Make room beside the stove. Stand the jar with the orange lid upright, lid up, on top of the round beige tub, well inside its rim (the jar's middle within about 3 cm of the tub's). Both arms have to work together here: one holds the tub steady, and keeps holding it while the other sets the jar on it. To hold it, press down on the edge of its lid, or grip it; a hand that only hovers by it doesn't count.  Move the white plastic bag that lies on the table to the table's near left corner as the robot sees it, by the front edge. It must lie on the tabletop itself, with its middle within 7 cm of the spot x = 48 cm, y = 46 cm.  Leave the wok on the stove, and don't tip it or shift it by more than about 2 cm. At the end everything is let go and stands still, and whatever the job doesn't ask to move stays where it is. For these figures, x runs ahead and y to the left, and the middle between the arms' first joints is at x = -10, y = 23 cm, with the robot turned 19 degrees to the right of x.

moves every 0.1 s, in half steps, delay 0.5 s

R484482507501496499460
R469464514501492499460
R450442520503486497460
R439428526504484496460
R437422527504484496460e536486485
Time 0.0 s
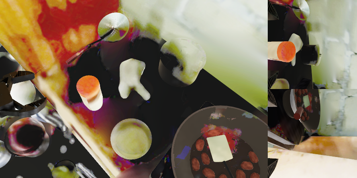C562 R581641204533526591594501466094e490667144 L436645332580530552555499417095e358663234

R434422527504482496460e546484484
R446434522503486497466
R453442520503488497480
R474466511503492497494
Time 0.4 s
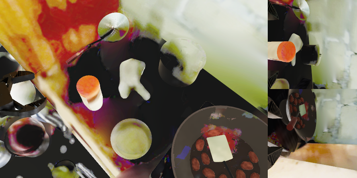C562 R571631207525524594597501474048e493666143 L436645332580530552555499417095e358663234

R493488501
hold
hold
hold
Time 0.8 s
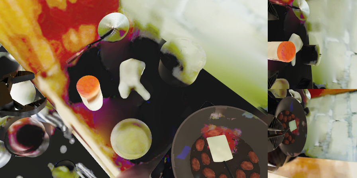C562 R560618213514521597599501485000e500664142 L436645332580530552555499417095e358663234

R501500504e503500500
R504506516e503500503
R508516531497500503500e503502506
R509526547e504502510
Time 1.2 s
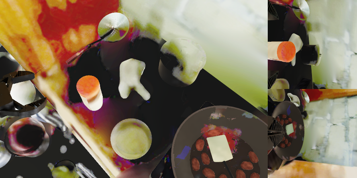C562 R559616213513520597599500486000e502663143 L436645332580530552555499417095e358663234

R509534561496500504500e501504513
R503542575496500507500e501506516
R498550588496498507500e498506518
R491558597494498506500e497508520
R480564606493498507500e495508521
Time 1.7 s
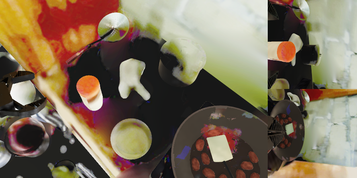C562 R561619218514522597599501486000e503663144 L436645332580530552555499417095e358663234

R467570610493498507500e495508524
R456574612491498506500e493510524
R439578612491496506500e491508525
R425578609490496504500e490508524
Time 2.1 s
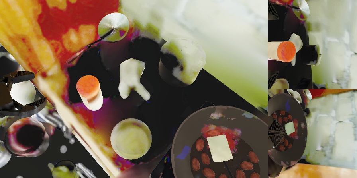C562 R562629235514526596599504484000e503664147 L436645332580530552555499417095e358663234

R415582602487496504500e490508524
R402578594489494503500e490508524
R395576584490496501500e486508520
R500500500500500500500
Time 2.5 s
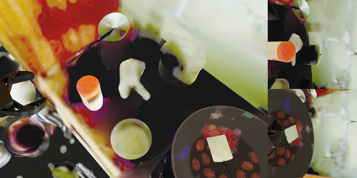C562 R553646261514533593598507483000e501666152 L436645332580530552555499417095e358663234

R500500500500500500500
R501516521497512494500
R488504511
hold
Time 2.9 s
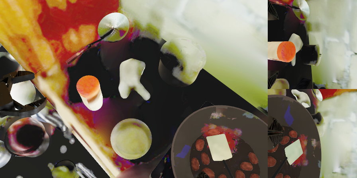C562 R546653273520535591597502478000e500667155 L436645332580530552555499417095e358663234

Re510496490
Re510496490
R506502497
hold
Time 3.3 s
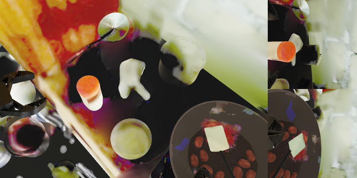C562 R547652272520535591597503477000e499668156 L436645332580530552555499417095e358663234

hold
hold
R499476499497498500500
R497448497494496500500
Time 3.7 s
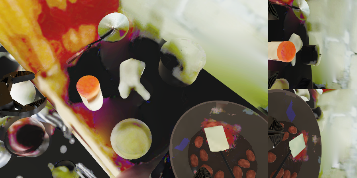C562 R547652272520535591597502477000e500667156 L436645332580530552555499417095e358663234

R501410513493492496500
R504394527490490496500
R508422534493492496500
R517458526489496500500e609424512
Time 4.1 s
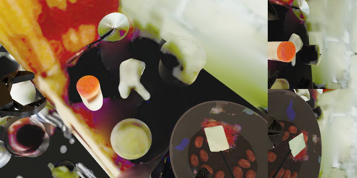C562 R547651272519538590598503478000e506665160 L436645332580530552555499417095e358663234

R519466529490496498500e583436517
R518480530493496498500e555452522
R508490531494496500500
R504494530494496500500
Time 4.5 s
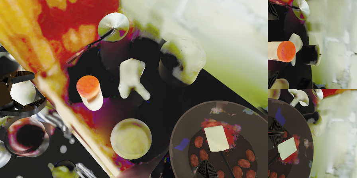C562 R545640276514542589599501484000e518659169 L436645332580530552555499417095e358663234

R502492531494494500500e532464516
R501494521494496500500e531464501
R507496521496498499500
R504498527494496500500
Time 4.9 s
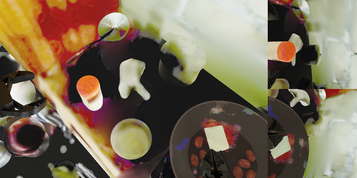C562 R548636281512548587599500486000e532649172 L436645332580530552555499417095e358663234

R501498530494496500500
R502496531494496500500e530458508
R501498530494494500500e534452501
R512500527493496498500
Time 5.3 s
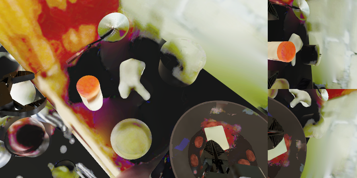C562 R549635286510551585599499489000e537643175 L436645332580530552555499417095e358663234

R504500530494496500500
R501498524496498501500
R500498523494496500500e521458505
R502498528494496500500e525446503
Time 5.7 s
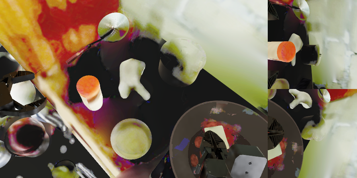C562 R550635292507555583600499492000e541637179 L436645332580530552555499417095e358663234

R511498528493498498500
R502500528494494500500
R502498528494494500500
R504498530494496500500e511456520
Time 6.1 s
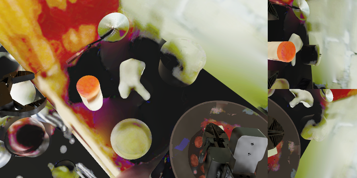C562 R550635298504559581600499495000e544629183 L436645332580530552555499417095e358663234

R502496531494496500500e511452520
R507498521496498499500
R505498523496498499500
R502500528494496500500
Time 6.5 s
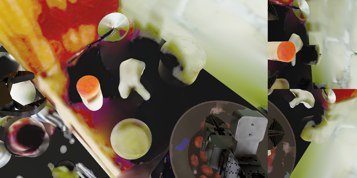C562 R552636303502562578600499498000e547622185 L436645332580530552555499417095e358663234

R501498530494496500500e501456527
R502498528494496500500e500454525
R508498528493496498500
R507498530494496500500
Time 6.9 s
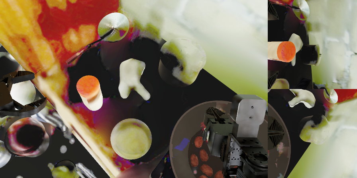C562 R552636308500565576600499500000e548615190 L436645332580530552555499417095e358663234

R504496530494496500500
R505498523
R501502524497498500500
R502512526496496501500e490476524
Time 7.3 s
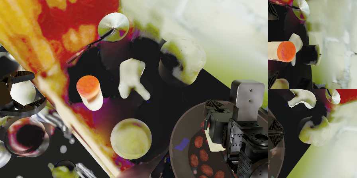C562 R553636314498569572600499504000e547608195 L436645332580530552555499417095e358663234

R501512527494496500500
R505512523
R501510524497498500500
R501512521497496500500
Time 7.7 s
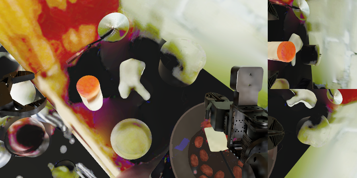C562 R554636319496572570600499506000e545603202 L436645332580530552555499417095e358663234

R501512516
R501516510
R500516508
R497516506
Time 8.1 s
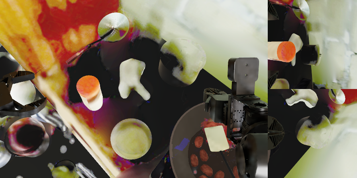C562 R554639324494574567600500508000e543600206 L436645332580530552555499417095e358663234

R497514506
R497514506
R497514506
R499510504
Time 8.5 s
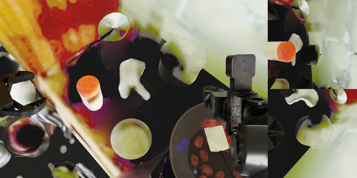C562 R555642326494574567600499509000e542599209 L436645332580530552555499417095e358663234

R499508504
R497508506
R496510504
R496510504
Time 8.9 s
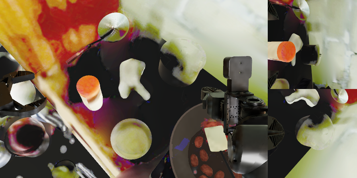C562 R555644327494574567600499509000e541600210 L436645332580530552555499417095e358663234

R499510504
R499510504
R499510504
R497510506
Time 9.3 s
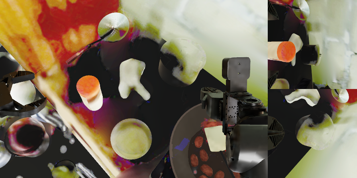C562 R555646328494574567600500509000e541601210 L436645332580530552555499417095e358663234

R496510504
R497510503
R497506503
hold
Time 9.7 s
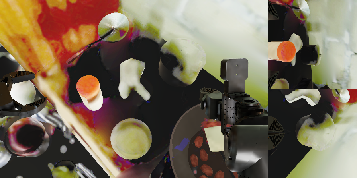C562 R555648328494574567600499509000e541602210 L436645332580530552555499417095e358663234

hold
hold
hold
R500500497
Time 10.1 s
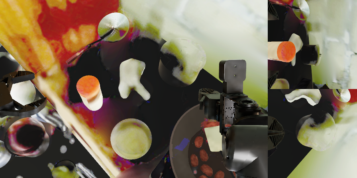C562 R555649329494574567600500509000e540603211 L436645332580530552555499417095e358663234

R502500490
R503500492
R503500492
R502498490
R503498489
R502498490
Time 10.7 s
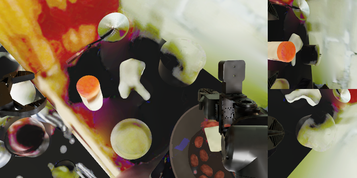C562 R554650328494574567600499510000e541603210 L436645332580530552555499417095e358663234

R502500490
R504500490
R503500494
R503500492
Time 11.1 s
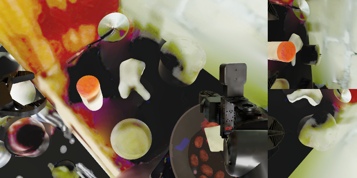C562 R555650326494574567600499510000e542604208 L436645332580530552555499417095e358663234

R503502489
R504502487
R504504490
R504506487
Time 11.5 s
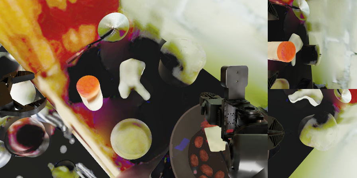C562 R555649325494574567600499510000e543604207 L436645332580530552555499417095e358663234

R506508486
R507508485
R506510486
R506512489
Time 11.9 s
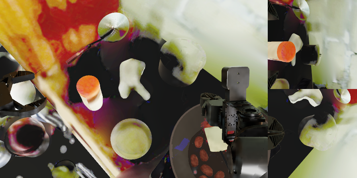C562 R555648324494573568599499510000e543604205 L436645332580530552555499417095e358663234

R506512492
R506512492
R506512492
R504512490
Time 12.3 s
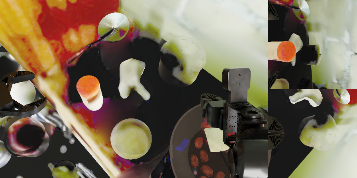C562 R555648323494573568599499510000e544604204 L436645332580530552555499417095e358663234

R504512490
R506512492
R503516497
R501520504
R500522506
R499520504
R500518503
R500520500
R500518497
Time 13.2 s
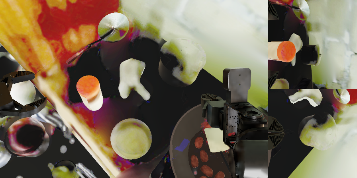C562 R555649324494573568600499510000e544605205 L436645332580530552555499417095e358663234

R503516492
R503514486
R503514483
R506516483
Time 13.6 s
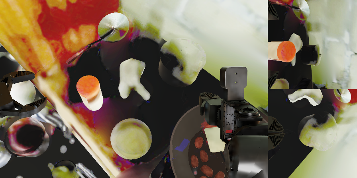C562 R555650326494573568600499510000e543605206 L436645332580530552555499417095e358663234

R507516482494502500500
R507518479494502500500
R509518478496502501500
R510518479496502501500
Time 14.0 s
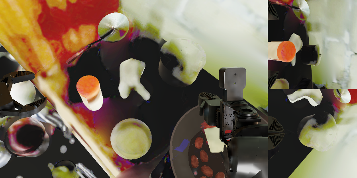C562 R554651326494573568599499510000e543606206 L436645332580530552555499417095e358663234

R510520479494502500500
R509520478494502500500
R509522478493502501500
R509522480493502501500
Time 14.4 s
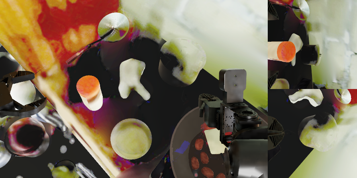C562 R554650324493573568599499510000e544606205 L436645332580530552555499417095e358663234

R507522482494502500500
R507522482494502500500
R507522485493502501500
R507522485493502501500
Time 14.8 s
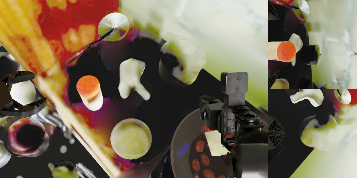C562 R555650323493573568599499510000e544606203 L436645332580530552555499417095e358663234

R507522485494502500500
R507522485494502500500
R507522485494502500500
R507522485494502500500
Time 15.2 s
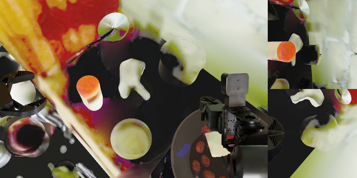C562 R555650322493573568599499511000e545606202 L436645332580530552555499417095e358663234

R506488500493502501500
R501454516493502501500
R470434515501506499500
R438434510510506499500
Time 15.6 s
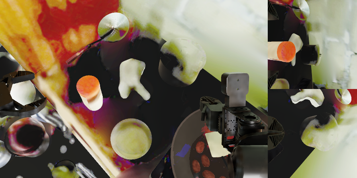C562 R555650322493573568599499511000e544605203 L436645332580530552555499417095e358663234

R441468499507502502500
R461494494504500501500
R472504491504502501500
R473504490
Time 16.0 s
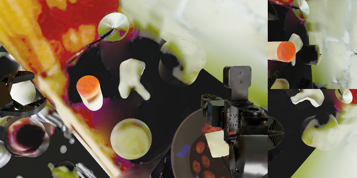C562 R553643324496574567600499507000e543603206 L436645332580530552555499417095e358663234

R473504490503502500500
R473504490
R472504488504502501500
R478502491e507508482
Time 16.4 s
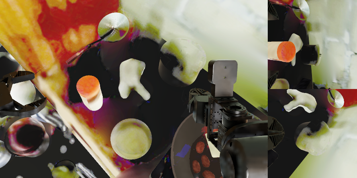C562 R544640323497572570600499506000e543607206 L436645332580530552555499417095e358663234

R478504491503500500500e509504483
R482504490503502497500
R472504491
R473504490504502501500
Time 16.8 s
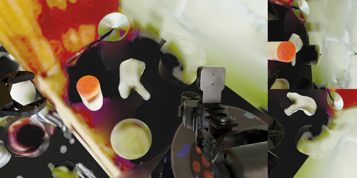C562 R538641321498570571600499504000e543611204 L436645332580530552555499417095e358663234

R473502490
R473506490503502500500e503512486
R475502491504502499500e503510486
R478506491
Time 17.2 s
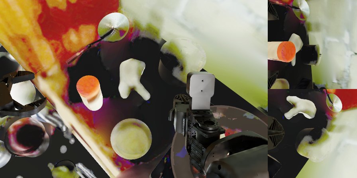C562 R533642319499569573600499503000e543614201 L436645332580530552555499417095e358663234

R476506490503502500500
R475504491
R473504490504502501500
R473502490
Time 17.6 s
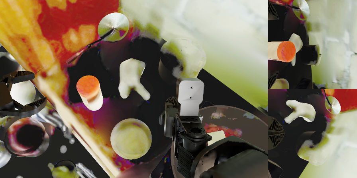C562 R528643318500567575600499501000e543618200 L436645332580530552555499417095e358663234

R472506488503502500500
R473504490506502500500
R470504490
R478504491503502500500
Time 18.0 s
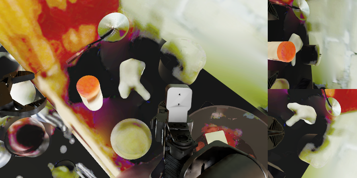C562 R523644316501565576600499499000e543622198 L436645332580530552555499417095e358663234

R480504491
R476508487503502500500
R476510487506502500500
R475512485
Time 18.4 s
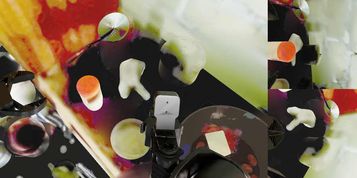C562 R517646314502563577600499498000e541626197 L436645332580530552555499417095e358663234

R476512484503502500500
R476512484503504500500
R476514484503502500500
R479510487
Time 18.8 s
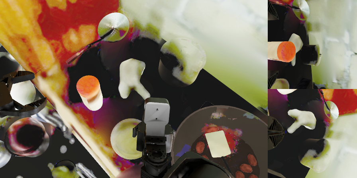C562 R513647312504561579600499496000e540629195 L436645332580530552555499417095e358663234

R486514486503502500500
R488518484
R486524480503502500500
R488520481
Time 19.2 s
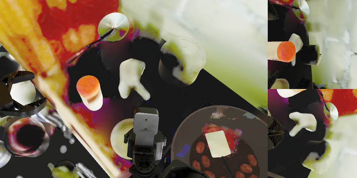C562 R508649309505559580600499494000e539634192 L436645332580530552555499417095e358663234

R486522480503502500500
R488518481503504500500
R486522480503502500500
R490516484
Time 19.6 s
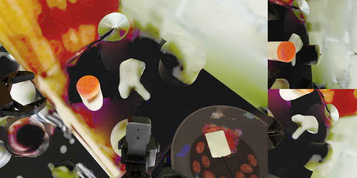C562 R505652306507557582600499493000e538638189 L436645332580530552555499417095e358663234

R493520481501502501500
R497520483e488522473
R495526480503500500500
R498522480
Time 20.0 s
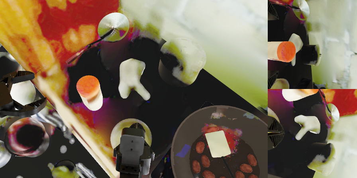C562 R503657302508555583600499491000e536642184 L436645332580530552555499417095e358663234

R496524479503502500500
R496522482
R493524479501500501500
R497520483
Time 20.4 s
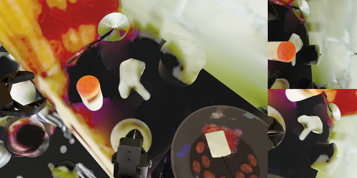C562 R502660299509554584599499490000e534645179 L436645332580530552555499417095e358663234

R496524484500502500500
R497522486
R497524486
R497520489501500501500
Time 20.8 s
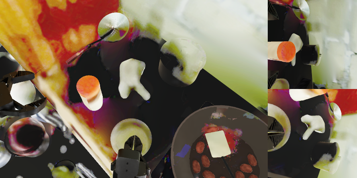C562 R502665295510552585599499488000e533647173 L436645332580530552555499417095e358663234

R499518490
R499518490
R497516491501500499500
R497514491
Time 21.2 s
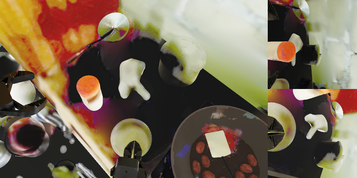C562 R502669293511552585599499487000e532649169 L436645332580530552555499417095e358663234

R497514491
R500508494
R499508496e492508491
R499508499e490508493
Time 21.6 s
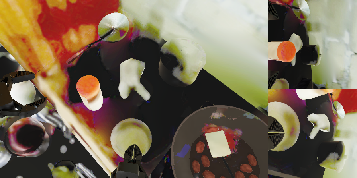C562 R502673291512551585599499487000e532649166 L436645332580530552555499417095e358663234

R499508499
R501508499
R501510499
R500512497
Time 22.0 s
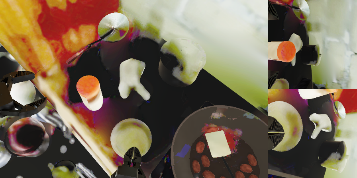C562 R502675290512551585599499487000e531650164 L436645332580530552555499417095e358663234

R500510497
R500510497
R501510499
R500512497
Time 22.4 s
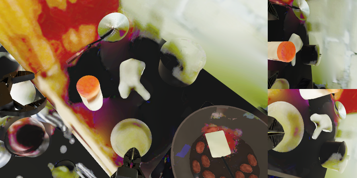C562 R501676290512550586599499487000e530651163 L436645332580530552555499417095e358663234

R501512496
R500510497
R501504499
hold
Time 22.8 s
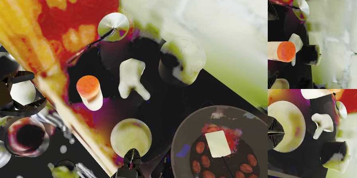C562 R501678290511551586599499487000e530651162 L436645332580530552555499417095e358663234

hold
hold
R500504500
R501508499
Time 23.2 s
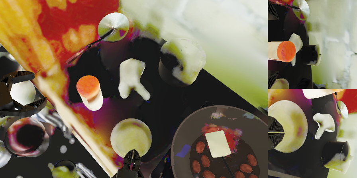C562 R501680289512551585599499487000e529651161 L436645332580530552555499417095e358663234

R501512499
R501512499
R500510500
R500510500
R499510499
R499510499
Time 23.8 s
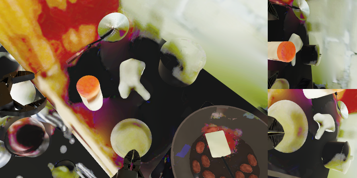C562 R501681289511551586599499487000e529651161 L436645332580530552555499417095e358663234

R499508499
R500506500
R499506499
R500506497
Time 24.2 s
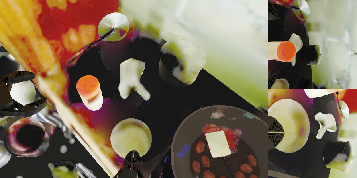C562 R501683289512551585599499487000e529652161 L436645332580530552555499417095e358663234

R500506497
R499506499
R499506499
R500506497
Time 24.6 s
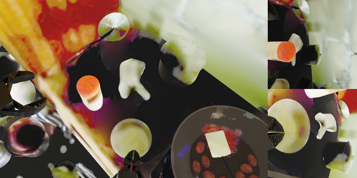C562 R501683289512550586599499487000e529652161 L436645332580530552555499417095e358663235

R500506497
R500506497 L513516502499500504500
R500506497 L524534505496500507500
R500506497 L537550503491502511500
R500506497 L542556504490502513500e479492545
R500506497 L538542502493502510500e480490539
R500506497 L528542500496502510500
R500506497 L527538502494502508500
R500506497 L525532503496502507500
R500506497 L521522505497502506500
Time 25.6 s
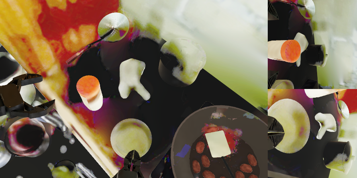C562 R501683289512550586599499487000e529652161 L442654333577538551556499417095e357663239

R500506497 L517520500
R500506497 L510510502
R500506497 L507510502497500503500e490494515
R500506497 L506510503e490492521
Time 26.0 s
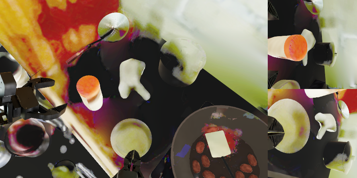C562 R501683289512550586599499487000e529652161 L448662334575545549555500416095e356662245

R500506497 L506512503499500504500
R500506497 L508512500
R500506497 L510508502
R500506497 L507508502500500503500
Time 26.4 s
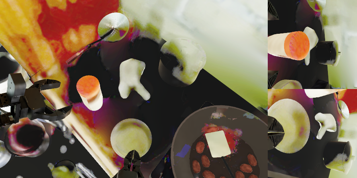C562 R501683289512550586599499487000e529652161 L450664334574547548554499416095e356662248

R500506497 L506506503
R500506497 L503504503
R500506497
R500506497
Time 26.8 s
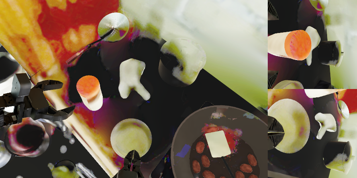C562 R501683289512550586599499487000e529652161 L451667334573549547554499416095e356662251

R500506497
R500506497
R500506497
R500506497
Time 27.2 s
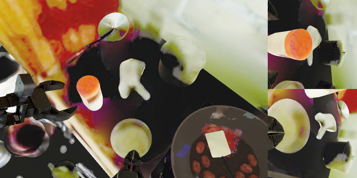C562 R501683289512550586599499487000e529652161 L452668334573550547554500416095e356662252

R500506497
R500506497 L514510509
R500506497 L528518517
R500506497 L538524522
R500506497 L542526526
R500506497 L543528525
R500506497 L543528525
R500506497 L538524522
R500506497 L532520519
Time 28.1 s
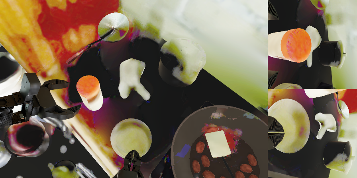C562 R501683289512550586599499487000e529652161 L457671338573550548555500416095e359663255

R500506497 L517510509500500500460
R500506497 L506504500499500501460
R500506497 L501500499500500500460
R500506497 L501498499500500500460
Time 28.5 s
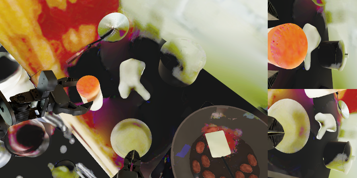C562 R501683289512550586599499487000e529652161 L465676343573550547555500416095e363664260

R500506497 L500500500499500499460
R500506497 L500500500499500499460
R500506497
R500506497 L503474497
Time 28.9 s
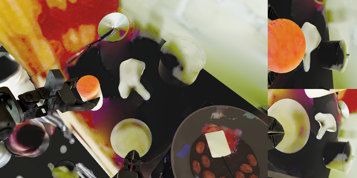C562 R501683289512550586599499487000e529652161 L467678344572550547555500416075e365665262

R500506497 L506448494
R500506497 L526416481
R500506497 L542402465
R500506497 L547406460504502496490
R500506497 L542418465504502496490
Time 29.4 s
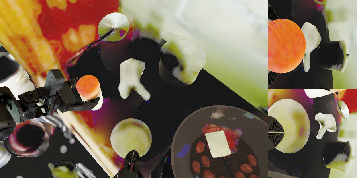C562 R501683289512550586599499487000e529652161 L467677344572551547555499416076e368665263

R500506497 L526454481
R500506497 L504480504
R500506497 L496498507
R500506497
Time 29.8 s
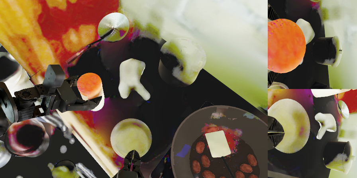C562 R501683289512550586599499487000e529652161 L472662338572551547555500417076e377666268

R500506497
R500506497
R500506497
R500506497
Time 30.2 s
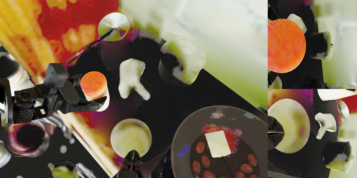C562 R501683289512550586599499487000e529652161 L476656335573550547555500416076e383666272

R500506497 L517498483
R500506497 L535500467500502500490
R500506497 L548500451499506499490
R500506497 L552500447
R500506497 L549500450500504500490
R500506497 L550502449500506500490e527502496
R500506497 L552502447500506500490
R500506497 L550500446499506499490
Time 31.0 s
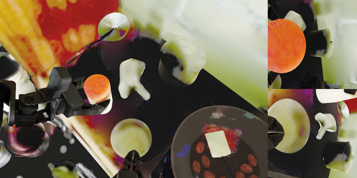C562 R501683289512550586599499487000e529652161 L482656329573550547554500416076e386667272

R500506497 L548504448
R500506497 L545508454499504499490e511500500
R500506497 L540508455e501496510
R500506497 L522508476
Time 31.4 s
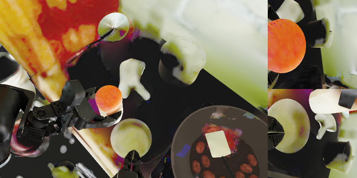C562 R501683289512550586599499487000e529652161 L492657319574550545551500414076e391668270

R500506497 L517512481
R500506497 L516516485500502500490e478492521
R500506497 L513520482e471490528
R500506497 L509518489
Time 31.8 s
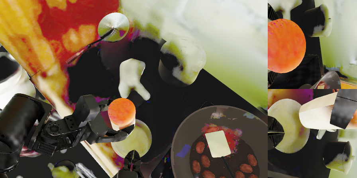C562 R501683289512550586599499487000e529652161 L499657311575550543550500413076e394668269

R500506497 L509510489
R500506497 L504510493e483490522
R500506497 L503512494e475486526
R500506497 L503514497
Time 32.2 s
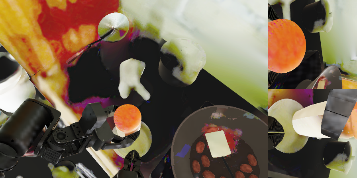C562 R501683289512550586599499487000e529652161 L502660308576550543549500413076e392667272

R500506497 L504512493
R500506497 L503512494
R500506497 L501510496
R500506497 L500504497
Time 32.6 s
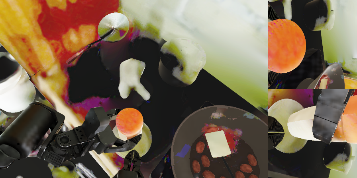C562 R501683289512550586599499487000e529652161 L503662307576550542549500413076e389666274

R500506497 L500504497
R500506497 L500504497
R500506497 L500504497
R500506497 L500504497
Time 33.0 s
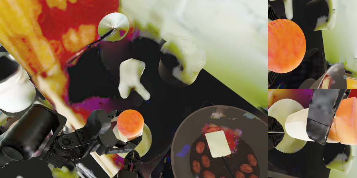C562 R501683289512550586599499487000e529652161 L504664306576549542549500413076e387665276

R500506497 L500504497
R500506497 L500504497
R500506497
R500506497
R500506497
R500506497 L499502499500500500520
R500506497 L499502499500500500520
R500504497 L500502500499502501518
R500506497 L500496503500500500509
R500506497 L500494506
R500506497 L501496501
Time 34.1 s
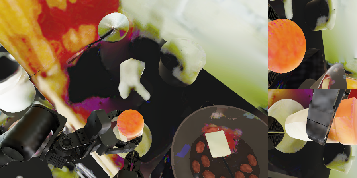C562 R501683289512550586599499487000e529652161 L504664306576549543549500413076e387665276

R500506497
R500506497
R500506497 L496488499
R500506497 L494476497
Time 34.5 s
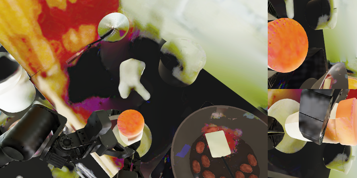C562 R501683289512550586599499487000e529652161 L504664306576550542549500413095e387665275

R500506497 L493468498
R500506497 L493468498e504490521
R500506497 L493470498e498486530
R500506497 L493478501
R498472480 L485452495
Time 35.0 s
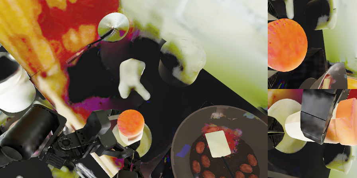C562 R501683289512550586599499487000e529652161 L503663305576550542549499413095e388665276

R495440460 L475422491
R494416448503502500540 L479408493e516460568
R493414440504502499540 L480416494e493442588
R495448463504500499540 L486454500
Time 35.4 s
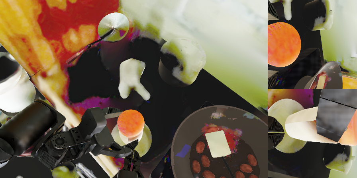C562 R501683289512550586599499487000e529651160 L502657304576550542549499413095e390663280

R500478492504498499540e497500489 L499484501
R500494500501500501540e493506498
R500492503501500501540
R500492503501500499531
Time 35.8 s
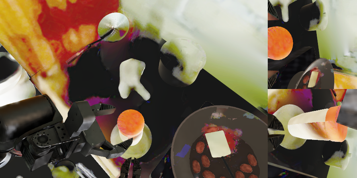C562 R500671278512552585599500486026e531648156 L496641302576551541549498413095e393659286

R500492503501500499519
R499494501501500499508
R501496501
hold
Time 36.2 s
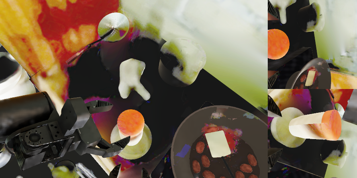C562 R500669277511551585599500487075e532647153 L496639301576550542549499413095e393656291

hold
hold
L500498525503508509468
L498494549504516516468
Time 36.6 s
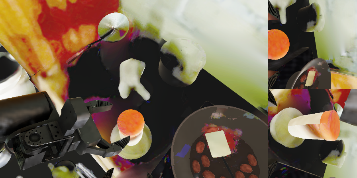C562 R500668277512551585599500487095e532647153 L496639302576550542549499413095e393655292

L497486575505518517472e472410583
L499486576504520518485e472402580
L495488564505514514500
L499492557504516516500
L500498564504522521500e513430540
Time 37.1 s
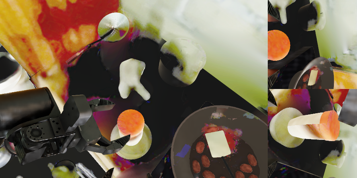C562 R500668277512550585599499487094e532647153 L496639306575554537543503410077e392650297

L499492551504512513500e497440531
L499496545505514514500
L505512548504524521500
L506510555505524523500
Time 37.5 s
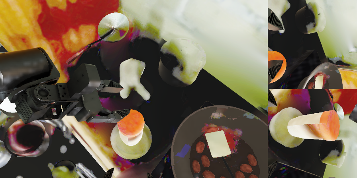C562 R500668277512550586599499487094e532647153 L496639317573563527528509404062e389635309

L503518552508528526500e487404527
L506528547508530528500e491398522
L506536547508532528500e503402517
L508544540508530528500e518424510
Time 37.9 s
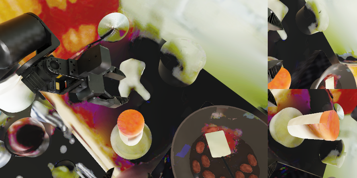C562 R500668277512550586599499487094e532647153 L496639328568571519513514402062e390623315

L508550531508526528500
L515552519507526527500
L515552516505526526500
L514552517505526526500
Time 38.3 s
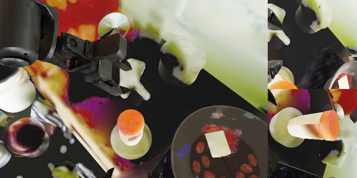C562 R500668277512550586599499487094e532647153 L499644336558581508490517402062e391608318

L515552519507526524500
L517552517507528524500
L514554517505526526500
L515552519504526524500
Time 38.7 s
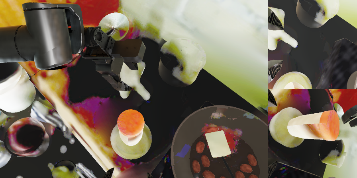C562 R500668277512550586599499487094e532647153 L501656342541591502465517408062e400597319

L515550519504526524500
L508532514504514516500
L507528507503510511500
L508528509501514513500
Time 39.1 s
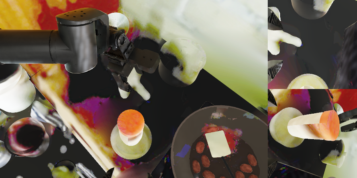C562 R500668277512550586599499487094e532647153 L504665345526597499447513416062e410596317

L510532504501514513500
L506526506503510511500
L504520504503510509500
L507516502501508507500
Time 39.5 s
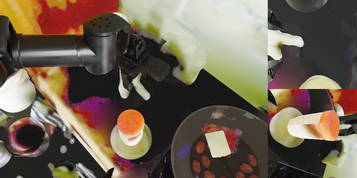C562 R500668277512550586599499487094e532647153 L506672348514599499435508424062e422597314

L504516501500506506500
L504514501500506506500
L503514503501506507500
L506514500503506506500
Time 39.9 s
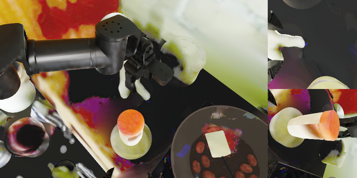C562 R500668277512550586599499487094e532647153 L507677350505600499427503431062e429599310

L503512497
L500506497
L503502497
L503502497
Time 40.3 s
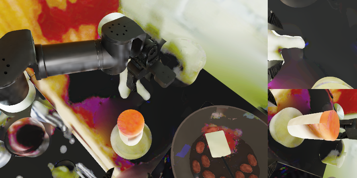C562 R500668277512550586599499487094e532647153 L508679351502600500425501434062e433601308

L503504494
L501502496
hold
hold
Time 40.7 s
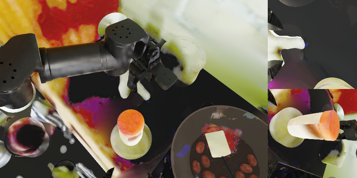C562 R500668277512550586599499487094e532647153 L508680351501600500424501435062e435602307

hold
hold
hold
L500518503
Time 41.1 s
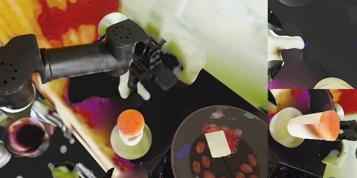C562 R500668277512550586599499487094e532647153 L508681350500600500424500435062e436603306

L501534504
L501548504
L501550504500496500500
L501552504
L501550504
L500544506
L496538504503496497500e516528476
L497522503
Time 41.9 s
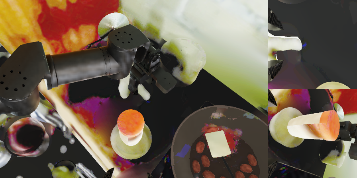C562 R500668277512550586599499487094e532647153 L509689351500600500424500435062e440608302

L500508500
hold
hold
hold
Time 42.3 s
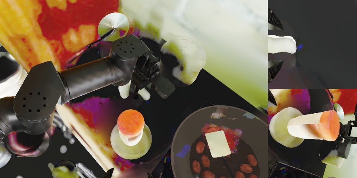C562 R500668277512550586599499487094e532647153 L509698352501600501425501434062e446614296

hold
L500498500500498500460
L499498501500498500460
L500498500500500500460
L500500500500500500463
L499500501500500500463
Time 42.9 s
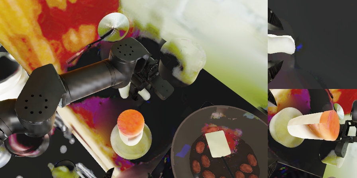C562 R500668277512550586599499487094e532647153 L509699351501600501425502434062e446615295

L499500501500500500463
L490476498
L483452497
L470430495e410442579
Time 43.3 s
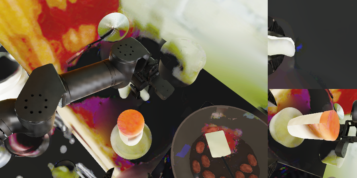C562 R500668277512550586599499487094e532647153 L509699351501600501425502433038e445615296

L469430488
L482460490
L497486497
L503500497
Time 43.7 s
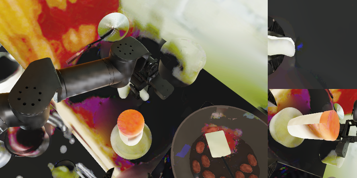C562 R500668277512550586599499487094e532647153 L507695352501600501427501432038e439611302

hold
hold
L501500496
hold
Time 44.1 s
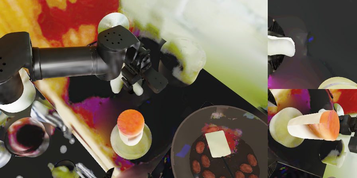C562 R500668277512550586599499487094e532647153 L502686351501600501426502433038e428604311

hold
hold
hold
L475500497
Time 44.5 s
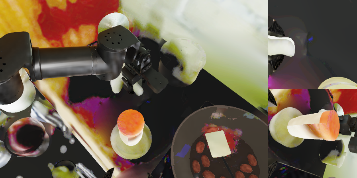C562 R500668277512550586599499487094e532647153 L503686351501600501426502433038e427604311

L451502492
L434502495
L432502488
L435500488
L435500488
L431502489
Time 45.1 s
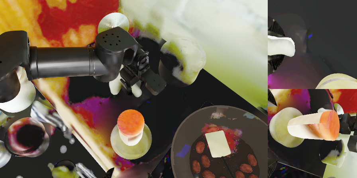C562 R500668277512550586599499487094e532647153 L498687350501600501426502433038e422603313

L431502489
L432502488
L431502486e425508500
L432502488e425510497
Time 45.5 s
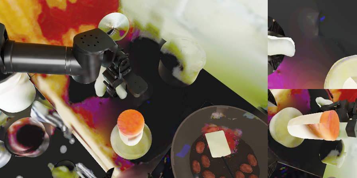C562 R500668277512550586599499487094e532647153 L484687347501600501426502433038e406601318

L434510483
L434512483
L441514488
L458530491
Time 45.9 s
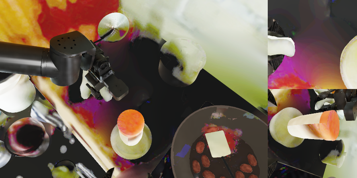C562 R500668277512550586599499487094e532647153 L469687345501600502425502433038e392600319

L470546492
L482548493
L492540497
L499520499500500500525
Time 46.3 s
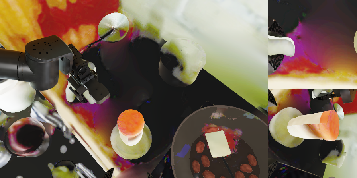C562 R500668277512550586599499487094e532647153 L456689342501600501426502433038e380602318

L500508497500500500525
L501502499500500500523
L501500499499500499510
hold
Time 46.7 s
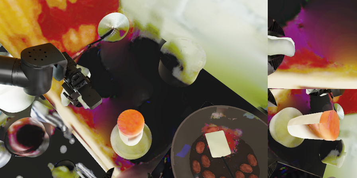C562 R500668277512550586599499487094e532647153 L453698342501600502426502433038e376604317

hold
hold
hold
L499476499
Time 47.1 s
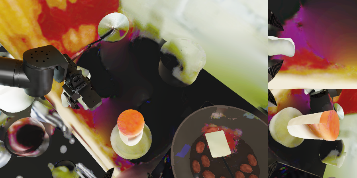C562 R500668277512550586599499487094e532647153 L453698342501600501426502433062e376604317

L499450499
L503416503
L504398504
L506402506e483484497
L506416503e487490496
L503456500
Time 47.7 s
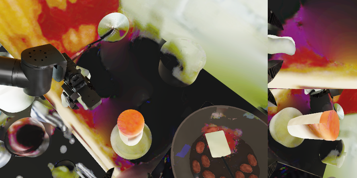C562 R500668277512550586599499487094e532647153 L452694341501600500426501433062e375603317

L504484501
hold
hold
hold
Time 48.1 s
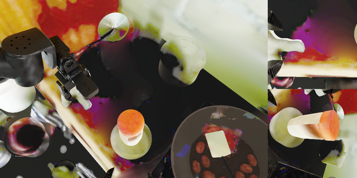C562 R500668277512550586599499487094e532647153 L452676341501600501426501433062e372599316

hold
hold
hold
hold
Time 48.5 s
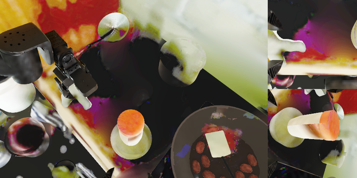C562 R500668277512550586599499487094e532647153 L452674341502600501426502433062e371598316

hold
hold
hold
hold
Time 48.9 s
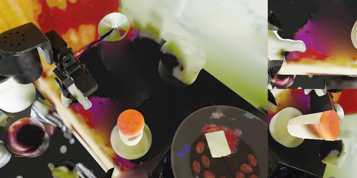C562 R500668277512550586599499487094e532647153 L452674341502600501426502433062e371598316

hold
hold
hold
hold
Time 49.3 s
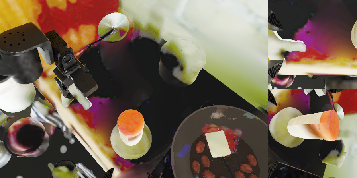C562 R500668277512550586599499487094e532647153 L452674341502600501426502433062e371598316

done
